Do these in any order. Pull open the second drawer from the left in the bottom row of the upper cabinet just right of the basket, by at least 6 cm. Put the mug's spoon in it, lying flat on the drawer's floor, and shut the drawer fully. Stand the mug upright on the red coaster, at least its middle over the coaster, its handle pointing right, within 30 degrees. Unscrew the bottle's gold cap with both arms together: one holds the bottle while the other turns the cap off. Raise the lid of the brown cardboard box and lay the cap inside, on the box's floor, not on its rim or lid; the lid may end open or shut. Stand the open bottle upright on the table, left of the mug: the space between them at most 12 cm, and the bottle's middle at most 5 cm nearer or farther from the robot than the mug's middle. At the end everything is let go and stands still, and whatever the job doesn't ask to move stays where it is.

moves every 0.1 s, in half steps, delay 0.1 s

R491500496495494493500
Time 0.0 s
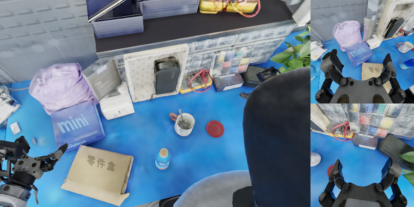C564 R604689363463560571589503545121e624680247 L415652295514527595599498486121e463672197

R481498491488488486500
R458490484480476474500
R443488478472466462500e570464586
R437482478469460458500e618420615
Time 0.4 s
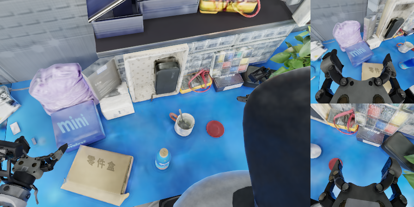C564 R596690359464576554581497558121e632674257 L415652295514527595599498486121e463672197

R443486476468458454500
R450490475466460449500
R454492473467462445500e559296669
R441492465465466445500e493286674
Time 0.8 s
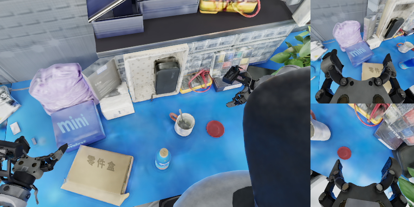C564 R581689352475593526560494580121e647652282 L415652295514527595599498486121e463672197

R425494454460470440500e430276676
R417498444462482440500e385280662
R411498441466492439500e346298643
R411500443474504442500e325330615
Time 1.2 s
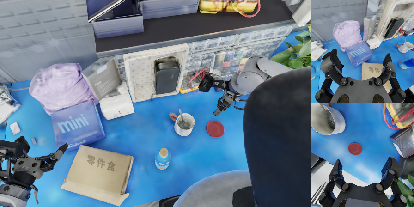C564 R563691340492600500548503588121e636628304 L415652295514527595599498486121e463672197

R410500449483512450500e315368578
R406500459490510464500e332422541
R405506454490508476500
R427508463493506484500
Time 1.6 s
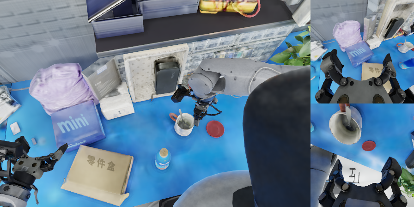C564 R545692329519597486556501583121e608610316 L415652295514527595599498486121e463672197

R450506475496504491500
R479502490
R494500499
hold
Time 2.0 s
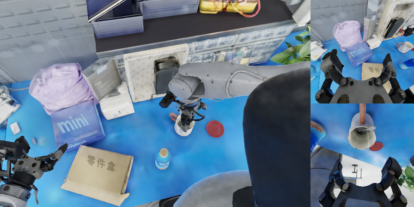C564 R539693325522596484558500582121e596609316 L415652295514527595599498486121e463672197

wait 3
R491508504
R482518507
R472540509500502500500
R467558512e443516490
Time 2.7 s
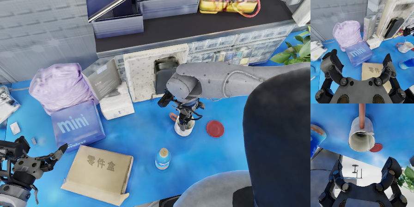C564 R536696327522596484559500581121e593610315 L415652295514527595599498486121e463672197

R481564505e451512489
R495560503
R500546500
R501534496
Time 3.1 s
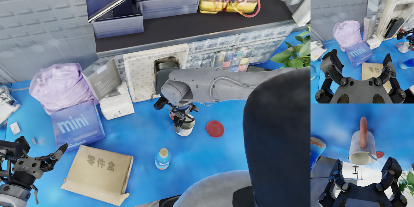C564 R533707328522596484559500581121e586613314 L415652295514527595599498486121e463672197

R500516498e487498496
R500508500e488492498
R501500504
hold
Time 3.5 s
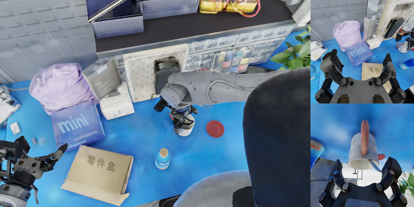C564 R533710328522596484559500581121e585614314 L415652295514527595599498486121e463672197

hold
hold
R500500500500500500460
R500500500500500500460
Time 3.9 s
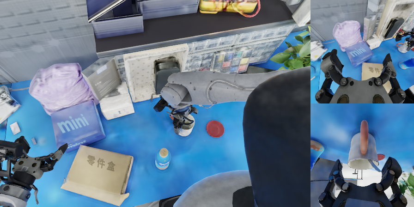C564 R533709328522596484559500581110e585614314 L415652295514527595599498486121e463672197

R500500500500500500460
R500500500500500500460
R500500500500500500460
R500500500500500500460
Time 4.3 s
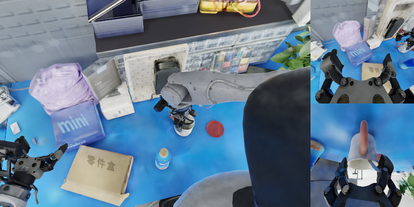C564 R533709328522596484559500581090e585614314 L415652295514527595599498486121e463672197

R500500500498500500460
R500490500500504500490
R500478500500508500490
R510464500500530500490
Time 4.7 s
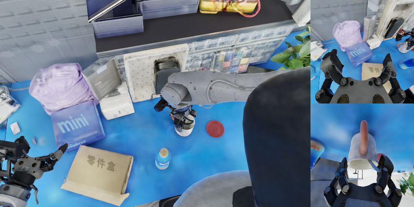C564 R533708328522596483561500579090e587612314 L415652295514527595599498486121e463672197

R522456502500550500490e541462509
R538470505500564500490e563470511
R551486509502572498490
R557498502500574500490
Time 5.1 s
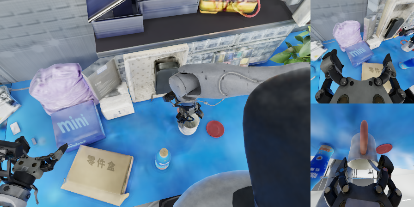C564 R540703328513596476589499545090e597609316 L415652295514527595599498486121e463672197

R555498500500574502490
R553498497497576504490
R553498497497576504490
R564496505502582498490e556412484
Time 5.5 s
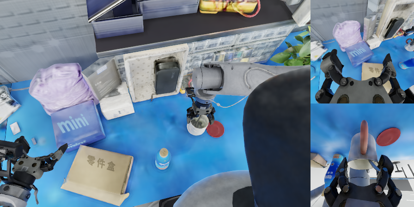C564 R548703326498596471600502498090e613607315 L415652295514527595599498486121e463672197

R576496510503592494490e575430477
R582496507501600494490e595452468
R585496503499606496490e602458464
R585496501499606496490e599460457
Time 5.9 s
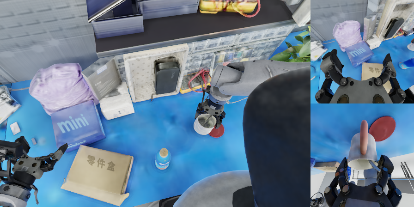C564 R557703327485596477586502450090e625598312 L415652295514527595599498486121e463672197

R586496499499606496490e596464452
R571506499498590498490e578480459
R551518497498566500490
R521512498500532500490
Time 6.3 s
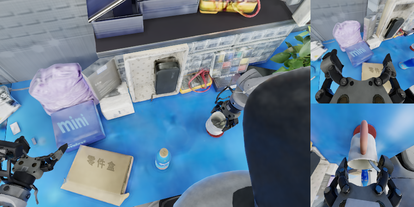C564 R570705327475596489541500409090e638594305 L415652295514527595599498486121e463672197

R506502499500508500490
R495496503
R497496504
R497496504
R497498504
R498498502
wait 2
R498504502
R498510502
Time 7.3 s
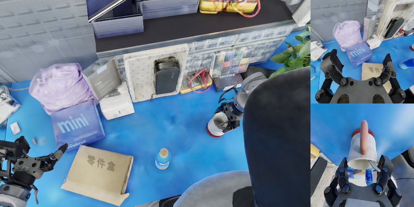C564 R570705327475596490537500407090e640594304 L415652295514527595599498486121e463672197

R500518500
R502520500
R502514498
R500506500
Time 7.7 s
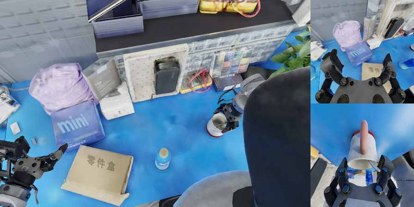C564 R570708327475596490537500407090e639595305 L415652295514527595599498486121e463672197

hold
hold
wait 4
R500500500500500500519 L499504494501502504460
R500500500500500500519 L498508489501504508460
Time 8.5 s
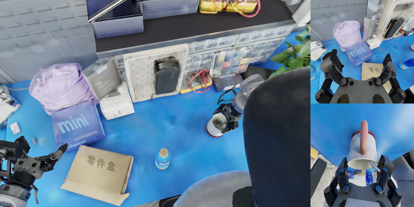C564 R570708327475596490537500407091e639595305 L415652295515527595599499485109e463671195

R500486500500500500517 L492522474501506516472e501486462
R502474498500500500505 L491530462502508525491e476430376
R502444500500498500500 L485544447500512533500
R502420502502496498500 L492560433498518542500e455350335
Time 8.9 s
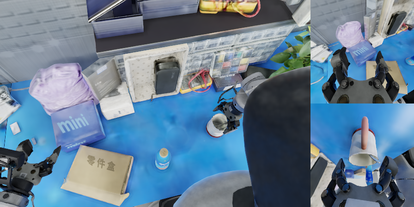C564 R570703327475596489538499407108e640592304 L413654290514525596598513482081e461664183

R496420522519470493500 L494572422497524550500e465352366
R492430535530442489500 L500576411498528555500e485388402
R487448540535430486500 L501580405500532559500e497410426
R486464544539428487500 L502582399499534561500e499416439
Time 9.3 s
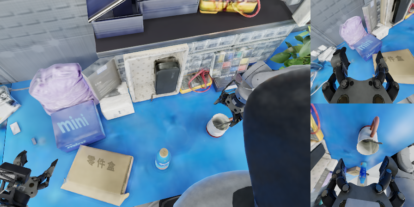C564 R570689334484599500567511427108e640586302 L409662281513527595590538477081e457648166

R485474540537428486500 L502582397497534560500e495414446
R487478538535428486500e477476502 L504582397498532558500e494422456
R487480540537428484500e470460497 L505578407497528552500e497442469
R490476547542430481500 L499568429495520540500
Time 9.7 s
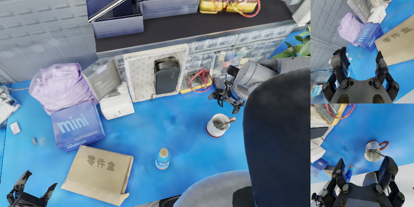C564 R567684343488597522596517477108e636582302 L408675264519532593562569463081e457637159

R486474552548434482500 L501556451501516539500
R485474558551436485500 L506558456503516539500
R483472572559448488500 L519560465501514539500
R482470586568460494500 L523562474501514539500
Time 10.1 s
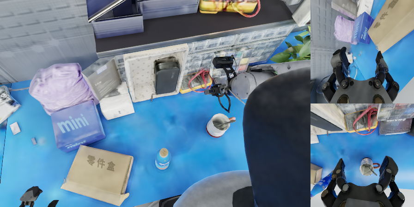C564 R562677358481583553596505526108e632578302 L409686255520537591533585459081e459635157

R477474595572486507500 L533564484503516537500
R478482598572506517500 L538564491503516537500
R478488598571512523500 L536558494504512533500
R476492597569514525500 L533548496503510527500
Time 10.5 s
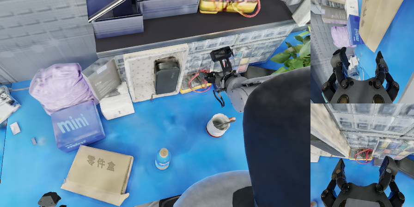C564 R557668381474538589596498529108e629589307 L416699253519540590502591459081e463637157

R483504570550512517500 L523534498503508519500
R486512544531508510500 L514520499502504511500
R492508521515504505500 L504510499
R497508504 L502504500
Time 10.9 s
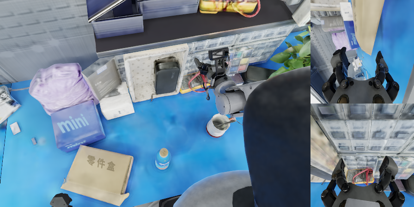C564 R554667392478511597597500523108e623604313 L419704252518541590492591460081e466639157

hold
hold
hold
R497502506500498500460 L508506503
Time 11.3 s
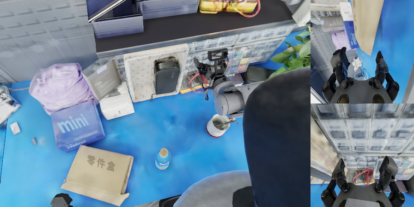C564 R554667392478510597597500523108e622606314 L419704252518540590492591460081e466640157

R492502513500498500460 L513512504504500501500
R485504528500500500460 L528524511511502498500
R477506538500500500467 L536536513513500496500
R479504535500500500479 L539534521513500496500
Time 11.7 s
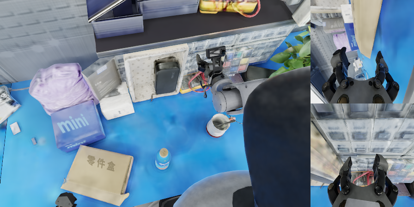C564 R551668397477511597597500523054e619606315 L424708254519535592492594466081e468643158

R485504528500500500490 L534526526513500496500
R490504521 L525514533509500497500
R493502517 L518506534507498497500
R496500509 L510500522
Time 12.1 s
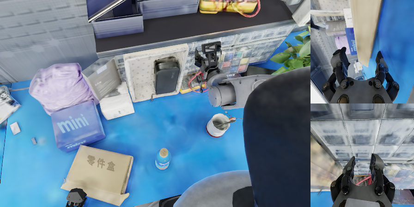C564 R549669402477511597597501523045e616607315 L429711260519528594494596472081e470648161

R499500504 L504500509
hold
hold
hold
R498502500500500500460 L500494498
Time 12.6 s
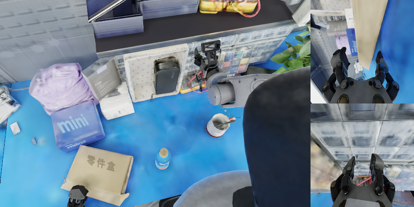C564 R549668403477511597597500523045e615607315 L430711261519527594495596473081e471649161

R500502500500500500460 L498486498
R500500500500500500468 L499462496
R500500500500500500473 L499442496
R501500492500500500473 L500418502
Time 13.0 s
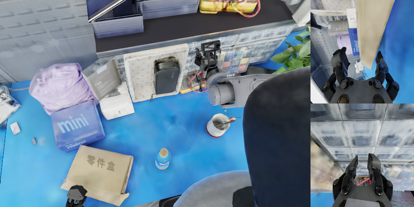C564 R549669403477511597597500523028e615607315 L430705261519528594495596473081e471646159

R502500486500500500473 L502402511
R509500463 L508396526
R512500443 L510398534e492456478
R517500430 L514402547e482464487
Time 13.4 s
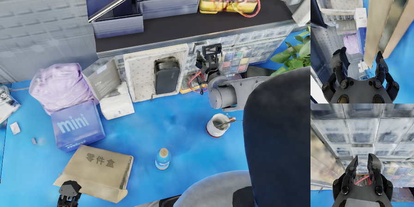C564 R550669396477510597597500523028e618607315 L430685265518527594496596473081e472639155

R517500426 L516410556
R517500426 L520418569
R517500426 L521426577
R514500444 L523434587
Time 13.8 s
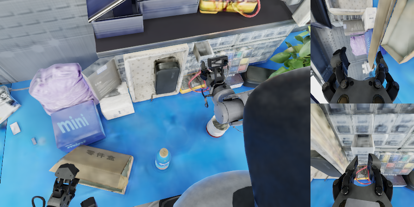C564 R554669381477510597597500523028e625608313 L433669278518528594496596472081e466636155

R509500463 L526442594
R505500483 L529456599
R501500494 L531468599
L525480578
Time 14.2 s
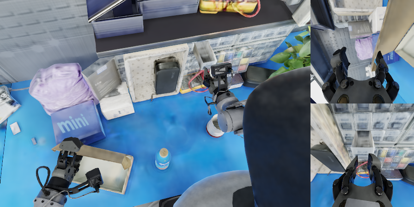C564 R555669376477510597597500523028e627608312 L437661298518528594495596472081e455640162

Re489486504 L521488555e453506536
Re489486504 L510496526e472498517
L505498507
hold
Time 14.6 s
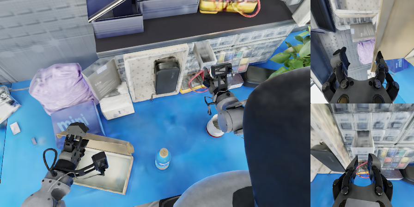C564 R555669376477511597597500523028e626607313 L439660304519528594495596473081e448642168

hold
R505498483500500500523 L499492484
R508496469500500500523 L494484464
R523500439496486497519 L484472430
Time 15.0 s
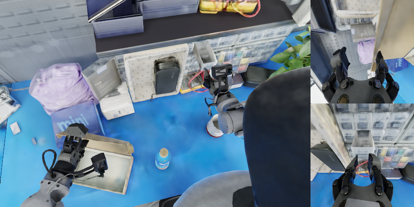C564 R555668373477510597597500523045e629605311 L439658301520527594495596473081e452641165

R539504418495472493505 L479464403
R566516414488448486500 L480470417
R579522421485428483500 L484480442
R598522428486424477500e557380421 L493490472
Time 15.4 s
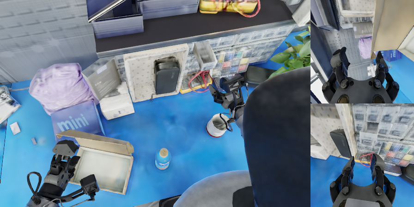C564 R562671354442519579581498559050e638593304 L436652286520527594495596473081e461636157

R602524431488424476500e527406438 L497498491
R603534435490428478500
R601546437490430478500
R590566439491440480500
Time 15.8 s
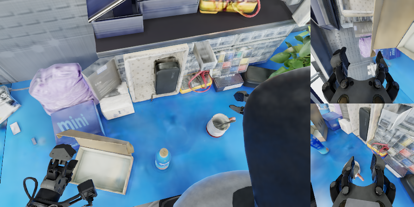C564 R579678337412535533534497594050e642581297 L436652285519527594495596473081e463635156

R581582444491450482500
R559568456492466488500
R541548473495480493500e513538508
R519522487496490497500e514520501
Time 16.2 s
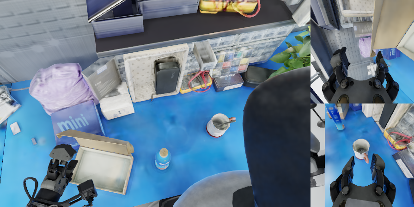C564 R591691326410544505506500600050e640586301 L436652285519528594495596473081e463635156

R508506501
R501500504
R502500502
R502498502
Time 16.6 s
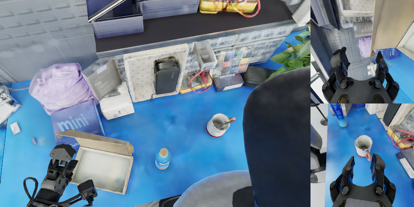C564 R592692326410544504505500600050e642588301 L436652285519527594495596473081e463635156

R503498505
R503498505
R502500502
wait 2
R494504501500502500478
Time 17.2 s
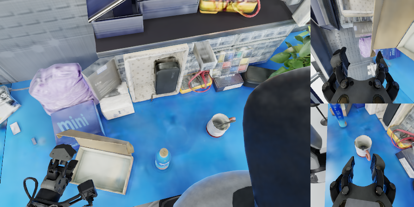C564 R592692327410544504505500600050e642589301 L436652285519527594495596473081e463635156

R486508499500502500478
R470516497500500500485
R458524498
R460520497
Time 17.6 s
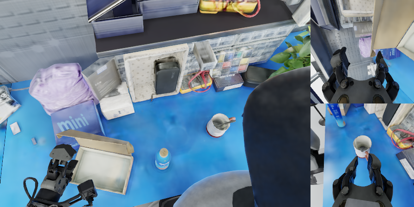C564 R588695327411544506506500600028e641590302 L436652285519527594495596473081e463635156

R468514496
R474512497
R474512499e502514502
R482508497e504510501
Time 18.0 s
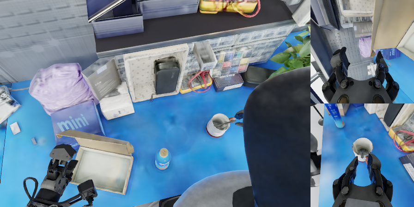C564 R582698327411545505506500600028e640592304 L436652285519527594495596473081e463635156

R492502497
hold
hold
hold
R498500500500502502472
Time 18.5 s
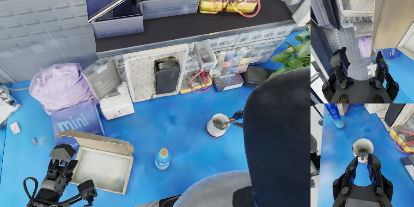C564 R582698327410544505506500600028e640593304 L436652285519527594495596473081e463635156

R498500500500502502472
R498500500500500500484
R498500500500500500493
R498500500500500500493
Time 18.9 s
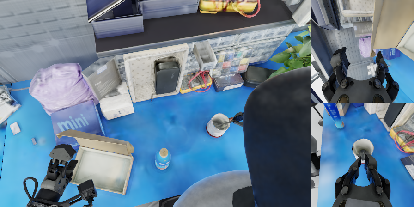C564 R581698327410544506507500600008e640592303 L436652285519527594495596473081e463635156

R500500500500500500493
R502486498
R506472499499500504493
R512444500501500508493
R520424502502500511493
R522410504502502513493
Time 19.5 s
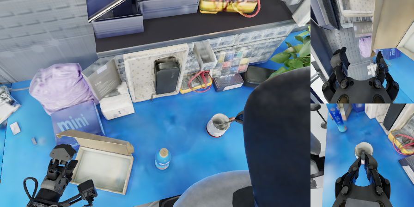C564 R583688326408539505506501600008e642587300 L436652285519527594495596473081e463635156

R522408504502502513493e531452453
R512406510503508515493e534454445
R502400521507516518493
R478396535508530522493
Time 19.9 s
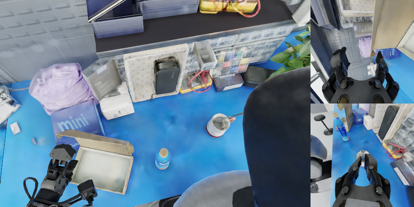C564 R585669328405529511511500599008e647577291 L436652285519527594495596473081e463635156

R459396545508542524493
R451400544508546524493
R449402546508548522493
R445420555505556517493
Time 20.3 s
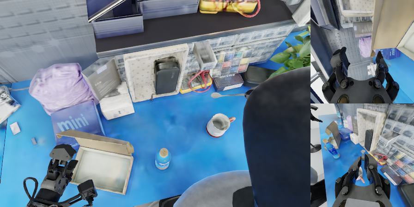C564 R577650339411513545545499589008e649571283 L436652285519527594495596473081e463635156

R438436562504562513493e519508483
R436460562501564506493e525544517
R438476564499564506493
R438490560495562503493
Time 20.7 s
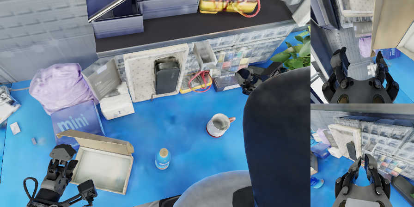C564 R567641355444508583583498556008e649576286 L436652285519527594495596473081e463635156

R438500560493560503493
R447502545495544503493
R454508530496530501493e426544572
R473506513498514502493e453514534
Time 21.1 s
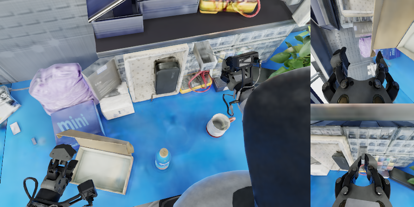C564 R559640365477511597597501523008e642589301 L436652285519527594495596473081e463635156

R485500503
hold
R501500504
hold
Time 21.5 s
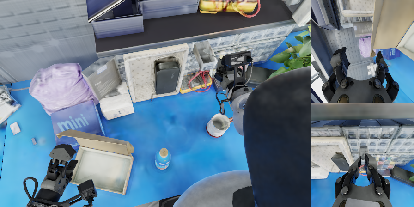C564 R557640365477511597597501523008e638590304 L436652285519527594495596473081e463635156

hold
hold
hold
R498506510
R497510518
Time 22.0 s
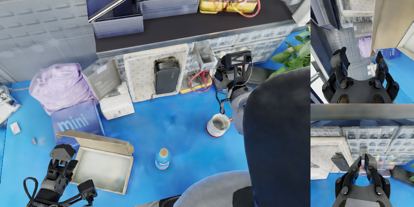C564 R557641366477510597597501523008e636590305 L436652285519527594495596473081e463635156

R494524535e463480512
R489532551e450478515
R487530561
R485532560
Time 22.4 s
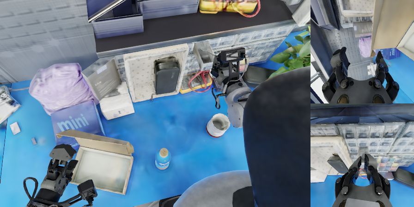C564 R555646375477510597597502523008e630589308 L436652285519527594495596473081e463635156

R488536555
R489536549e456506517
R494530533e463502512
R494524519
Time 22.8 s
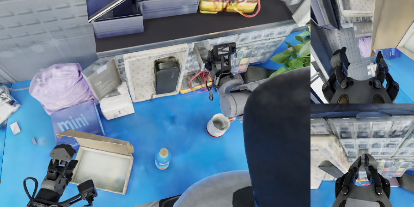C564 R553652385477510597597501523008e623591311 L436652285519527594495596473081e463635156

R498524514
R498524514
R499516508
R502514500
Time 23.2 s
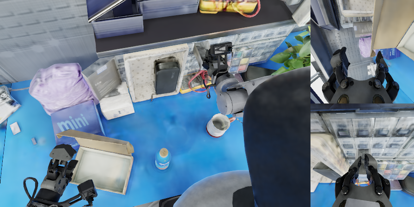C564 R552654388477509597597501523008e620592312 L436652285519527594495596473081e463635156

R503512496
R503512496
R503514496
R503512496
R503512496
R503512496
R503512496
R503512496
R503512496
R503512496
R503512496
R503512496496500497514
R503512496496500497513
R503512496496500497510
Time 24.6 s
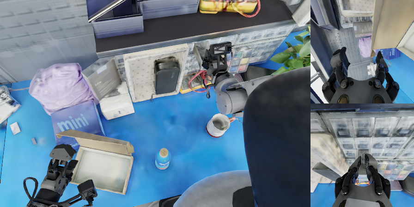C564 R552655388477510597597501523017e620592312 L436652285519527594495596473081e463635156

R504506501
R504504501
R504504501
R504504501
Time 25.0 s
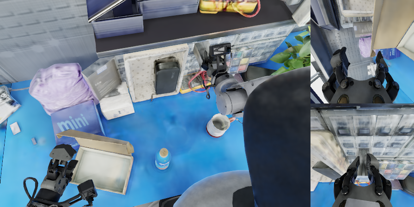C564 R552655387477510597597501523019e620592312 L436652285519527594495596473081e463635156

R505498497
R505492495
R509480481
R511468472
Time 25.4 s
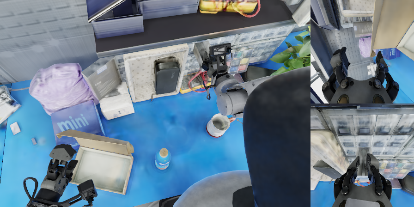C564 R553655386477511597597500523019e621591311 L436652285519527594495596473081e463635156

R515474448
R519484428
R516514436e514510499
R511540451e499528508
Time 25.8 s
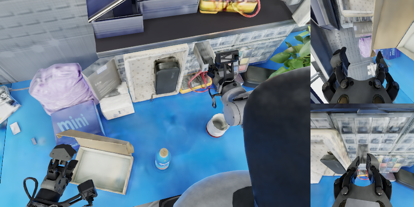C564 R556653374478511597597500523019e625591310 L436652285519527594495596473081e463635156

R505564474
R500576490
R498556500
R498536500
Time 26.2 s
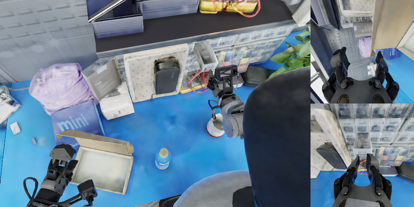C564 R557667370478512597597500523019e623598313 L436652285519527594495596473081e463635156

R496510501
R495498503e506512499
R495490503e508506499
R499490504
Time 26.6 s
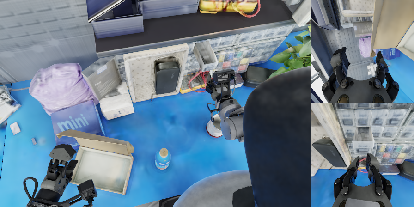C564 R557670369477512597597500523019e622602313 L436652285519527594495596473081e463635156

R499490504
R497490504
R497492504
R499492504
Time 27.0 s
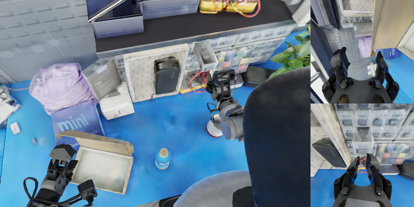C564 R557669370477512597597500523019e623602313 L436652285519527594495596473081e463635156

R500496502
hold
hold
hold
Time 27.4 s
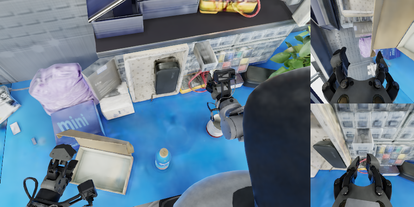C564 R557668370477511597597500523019e623602313 L436652285519527594495596473081e463635156

hold
R499500506500500500481
R496500513500500500481
R491500525500498500491
R490498535
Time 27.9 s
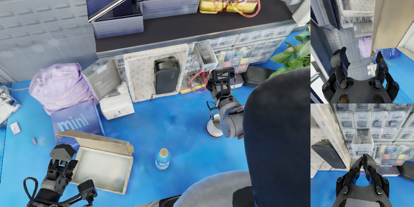C564 R556669373477511597597500523000e622602313 L436652285519527594495596473081e463635156

R489498551
R487498561e487506504
R484496564e487510504
R487498563
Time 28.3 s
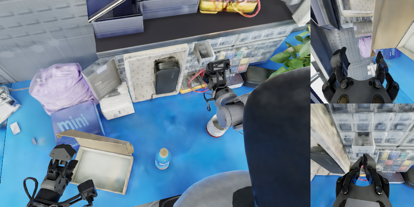C564 R554669384476511597597500524000e619601314 L436652285519527594495596473081e463635156

R485498562
R483498562
R484498554
R486498546
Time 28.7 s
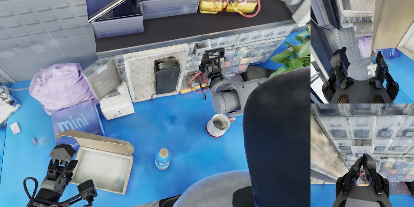C564 R551669396477511597597500523000e615602315 L436652285519527594495596473081e463635156

R488500534
R491500525e493514503
R494500513e500512502
R501502504
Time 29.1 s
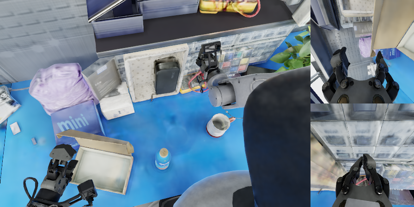C564 R549668401476511597597500524000e613604315 L436652285519527594495596473081e463635156

hold
hold
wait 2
R506498481500502500540 L509500506493502503485
R511496459500500500540 L520500512487502504485
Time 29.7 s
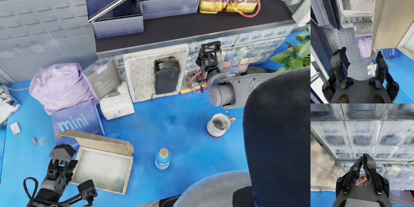C564 R550668401477510597597499523009e615604315 L436652285519530594495596471076e460634157

R511496417500496502540 L527502533474504508491
R516494387500494502540 L525508551464504510500
R500510366498478502540 L537496574459506515500
R485518359498466502540e560510484 L548488586457508515500
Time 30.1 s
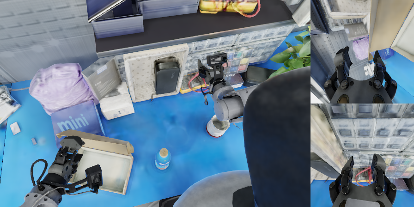C564 R551667380470509595595500531070e622603313 L440655294516554582491584446067e445630166

R479524358498462500540e553518485 L583478580459512515500e342430652
R479530358498462502537 L602478567457510515500e359366674
R475534357498460502523 L627496531450510515500e393340686
R473534357498458500509 L643506509444508518500e427320710
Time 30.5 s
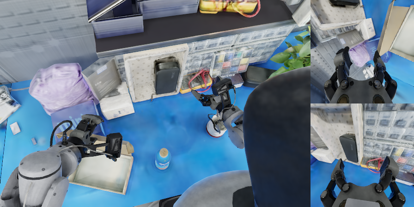C564 R545671352444507582583500556119e629606311 L455651306516574565484567428067e421616192

R471542359498458500500e517540495 L655520477442508520500e463324715
R468550360498458500500e517556495 L659530451437508521500e499322717
R475564369496462499500 L645538429439508524500e533332701
R469570370496460499500 L627542417445508525500e559352677
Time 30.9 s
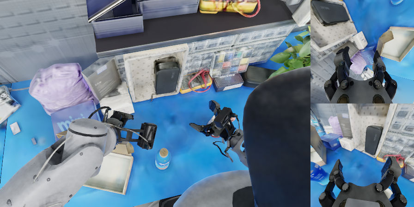C564 R539679324422506562562500579120e630615311 L481655301513591539478540411067e418591222

R465576370498456500500e475572502 L601536435456508520500e579384648
R462578371498456500500e481580494 L582524462465508514500
R469576381498462500500 L573518477472504511500
R465572376500460502500 L573520477472504509500
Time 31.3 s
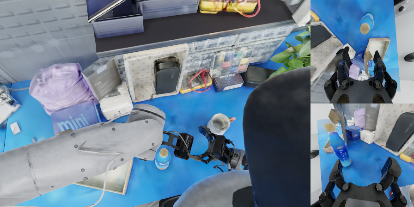C564 R531694299407505536536499593120e624627312 L500661290503599510472511405067e431572248

R471556401498468502500 L552514483481502507500
R480540429498478500500e488542490 L534508492489502504500
R490518464500488500500e508522491 L515504497
R499506492 L504502501
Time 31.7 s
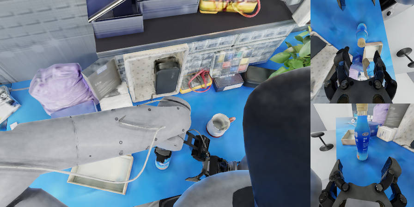C564 R527702284402505519519500598120e617635311 L507663287500600500470500405067e441567259

hold
hold
hold
R486502501498500500472
R473506503498500500472
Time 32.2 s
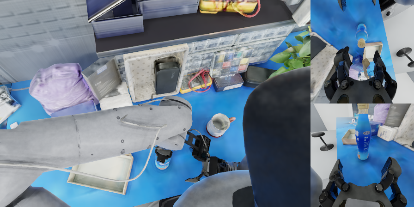C564 R526702284402505519519500598111e617637310 L507663287500600500470500405067e442567259

R446510508500500500481
R427516511
R427510509e467524494
R438506507e475522493
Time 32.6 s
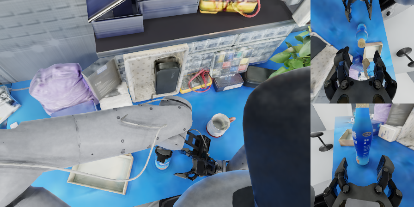C564 R514705287402506519519500598093e611640310 L507663287500600500470500405067e442567259

R446504508
R446504508
R459502505
R471500503
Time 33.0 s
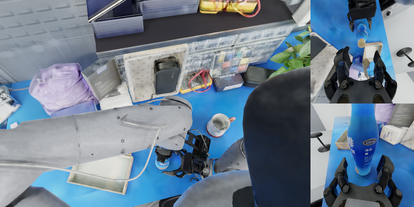C564 R504706288402505519520500598093e606642309 L507663287500600500470500405067e442567259

R488500500
R496500499
hold
hold
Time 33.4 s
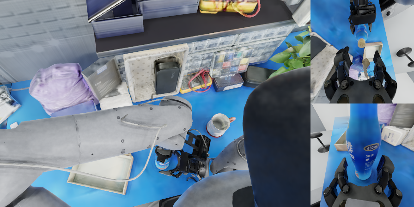C564 R503706289402505519519500598093e605643309 L507663287500600500470500405067e442568259

R498500500500500500460 L500508500
R498500500500500500460 L500516500
R500500500500500500460 L498532500
R500500500500500500460 L498544500
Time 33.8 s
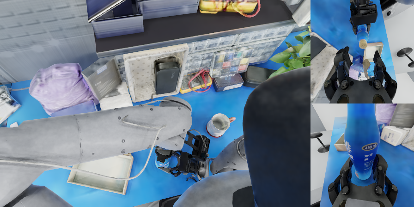C564 R503706289402505519519500598061e605643309 L507666288500600501470501405067e442569261

R500500500500500500460 L498544498
R500500500500500500460 L499538496
R500500500500500500460 L500532498
L500532498
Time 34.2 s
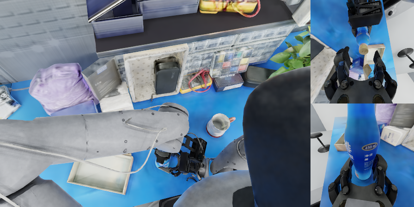C564 R503706289402505519519500598061e605643309 L507674288500600500469500405067e442573264

L500520498
L499506496
hold
hold
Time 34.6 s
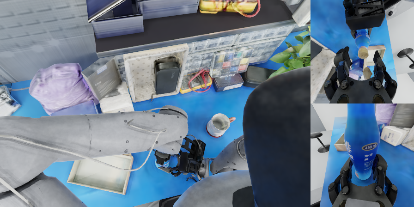C564 R503706289402505519519500598061e605643309 L507676288500600500469500405067e442575265

L500500498500498500460
L499500496500498500460
L499500496500498500460
L498500498500498500465
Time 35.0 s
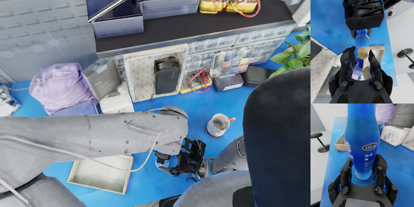C564 R503706289402505519519500598061e605643309 L507676287500600499470500405030e442575265

L500498500500486500471
L500498500500474500471
L500498500500452500471
L500498500500432500490
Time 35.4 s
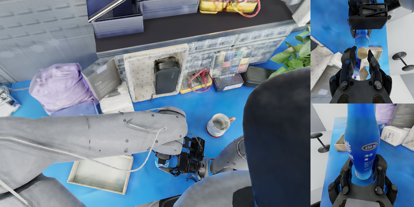C564 R502706289402505519519500598061e605643309 L507676287501600500491500400030e442574265

L498498500500428500490
L498498502500428500490
L500498500500426500490
L500498500500426502490
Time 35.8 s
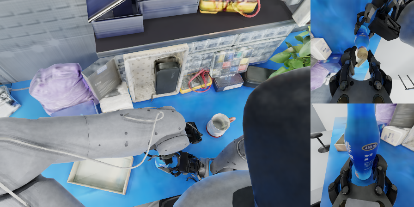C564 R502706289402505519519500598061e605643309 L507676287501600500546500411030e442574265

L500496500500428500490
L500496500500428500490
L502494498500426500490
L504494499500426498490
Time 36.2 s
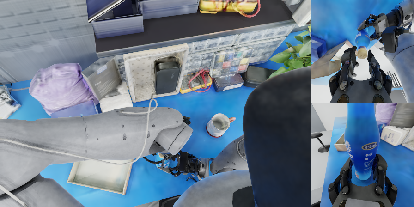C564 R502706289402505519519500598061e605643309 L507675287499600500586501449030e440577265

L504494499500428498490
L504496499498428498490
L504484499498444498490
L496472501502458502490e535418476
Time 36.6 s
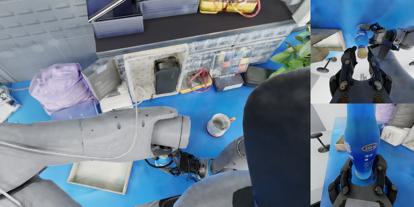C564 R503706288402505519519500598061e605643309 L508674287501600499600499496030e439576263

L495460503502480502490
L493452503
L499470504e512464478
L501488506e512476490
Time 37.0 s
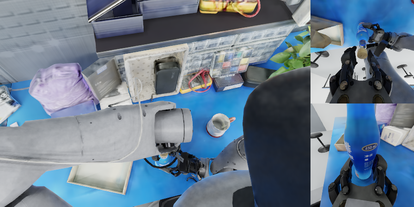C564 R503706288402505519519500598061e605643309 L508666287501600500600499505030e443566259

L496498501
hold
hold
hold
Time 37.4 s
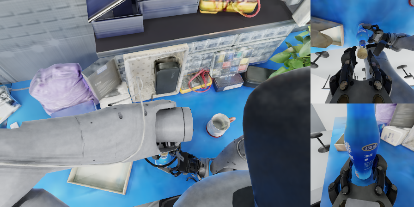C564 R503706289402505519519500598061e605643309 L507666287500600500600500505030e444563257

L491498494500512500490
L480496488500526500490
R500498500 L457492480500548500490e499458447
R500494500 L442488471502566502490e488460431
R500486500 L426484468503572505490
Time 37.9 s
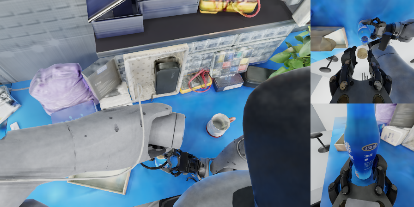C564 R503706289402506520520500598061e605642309 L500665283501600500595499470030e442560249

R500478500 L433486468500574500490
R510476510500506502490 L433484476500572500490
R520476524500512502490 L434484484502572500490
R530484534500518502490 L430488492502572500490
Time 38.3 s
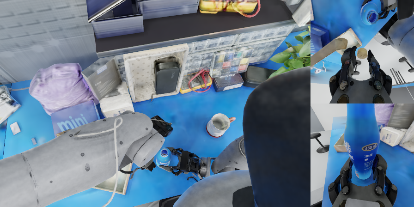C564 R505703291403506524524500597061e608641310 L486662278500600499564499423030e433561234

R537490541500522502490 L428492493502572500490
R541496542500524502490 L418508491502572498490
R539496542500524502490 L413524488500572498490
R539496542500522502490e550516483 L418554481498562498490
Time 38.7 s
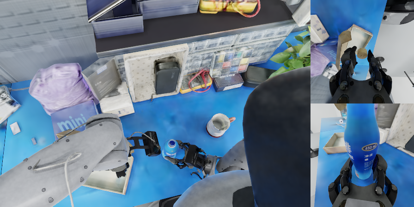C564 R512702300409506540540500592061e615642308 L469663275499600499511499401030e422575220

R539496542500522502490e550516481 L425576478500552498490
R543498544500524502490 L431590490499542496490
R541496542500524502490 L438594507499536494490e521428518
R539496542500524502490 L419606508497536504490e515438539
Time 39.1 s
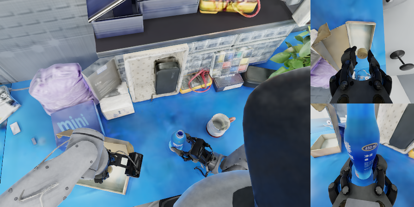C564 R521702310416505555555500584061e623645305 L458677275502600502482502402030e416589213

R539496542500524502490 L417626499495534503490e500494543
R539496542500524502490 L439638491491524503490e495516560
R540496540500524502490 L459638489492514501490e498520581
R531502532500518502490 L482620485494504499490
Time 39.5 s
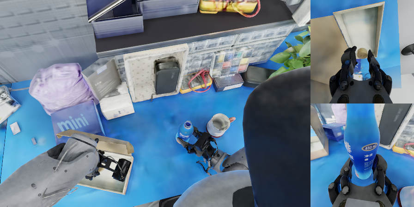C564 R529702319427505569569500573061e628647302 L446700277501600501467501406030e417586223

R524508525500514502490 L491608492
R514514515500508500490e511516484 L493594493e510528579
R504516503e504516487 L493582493e512530569
R502512498 L497554493
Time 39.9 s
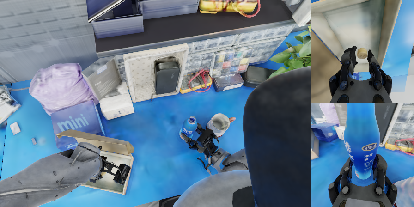C564 R532705322432506573573500568061e630649299 L445719277501600501467501406030e418591237

R498508498 L499534494
R496500497 L500514500
R496498497 L500504502
R496498497
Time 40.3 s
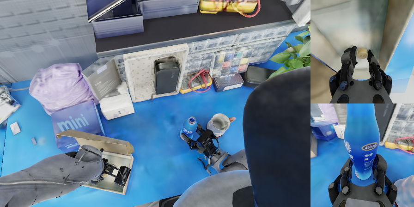C564 R533706323432506573573500568061e630650299 L445723276501600500466500406030e419594241

R496498497
R496498497
R496498497
R496498497
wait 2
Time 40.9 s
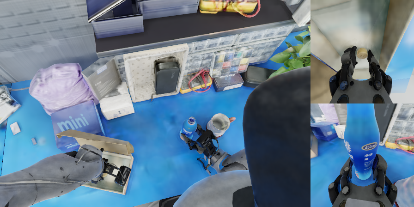C564 R532706322432506573573500568061e630650299 L445723277501600500466500406030e419594241

hold
R500498500500500500536 L500500500500500500519
R500498500500500500536 L500500500500500500519
R500500500500500500531 L500500500500500500516
R502500500500500500512
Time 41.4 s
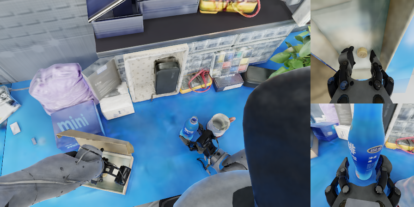C564 R532706322432506573573500568094e630650299 L445723277501600500466500406047e419594241

hold
hold
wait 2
L500488500
L500474500
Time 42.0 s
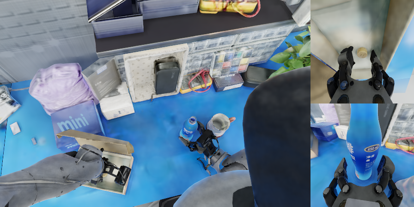C564 R532706322432505573573500568095e631650299 L444723277500600500466500406047e419593240

R508500489 L500446498
R518498481 L500426498
R535496462 L493412493
R548494448 L485404483
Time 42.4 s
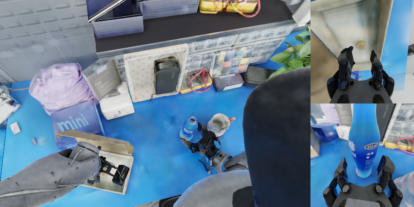C564 R535704319432504573573500568095e634650297 L443709275500600498466499406047e419586230

R560482436 L474406473e517430418
R567468431e575488455 L467408468e544390447
R555470445e567488455 L461430467
R545480465 L472452477
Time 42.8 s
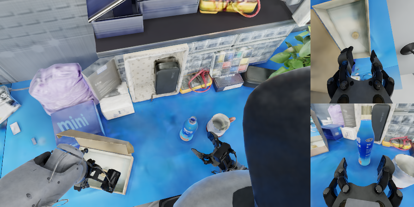C564 R547699306431505572573500569095e643648292 L438692268501600500466500406047e422573217

R521488485 L488478488e526460501
R507498495 L495494495e514478511
L501500494
L505500497
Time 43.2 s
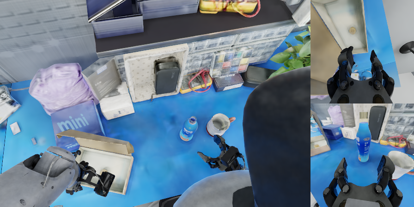C564 R549697304432505573573501568095e648647289 L436690267500600500466500406047e426566216

hold
hold
hold
hold
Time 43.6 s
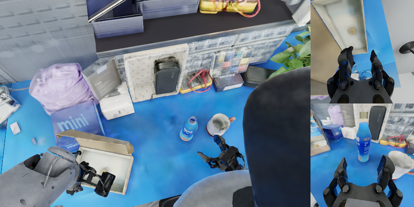C564 R549697304432505573573500568095e648647289 L437690267501600500466500406047e426566216

hold
hold
hold
hold
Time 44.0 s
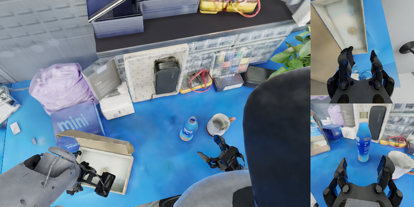C564 R549697304432505573573500568095e648647289 L437690267501600500466500406047e426566216

hold
hold
hold
hold
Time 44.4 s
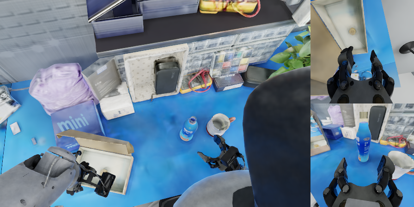C564 R549697304432505573573500568095e648647289 L437690266501600500466500406047e426566216

hold
hold
hold
hold
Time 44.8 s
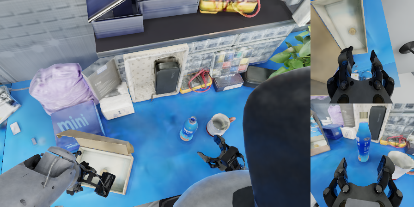C564 R549697304432505573573500568095e648647289 L437690266501600500466500406047e426566216

done
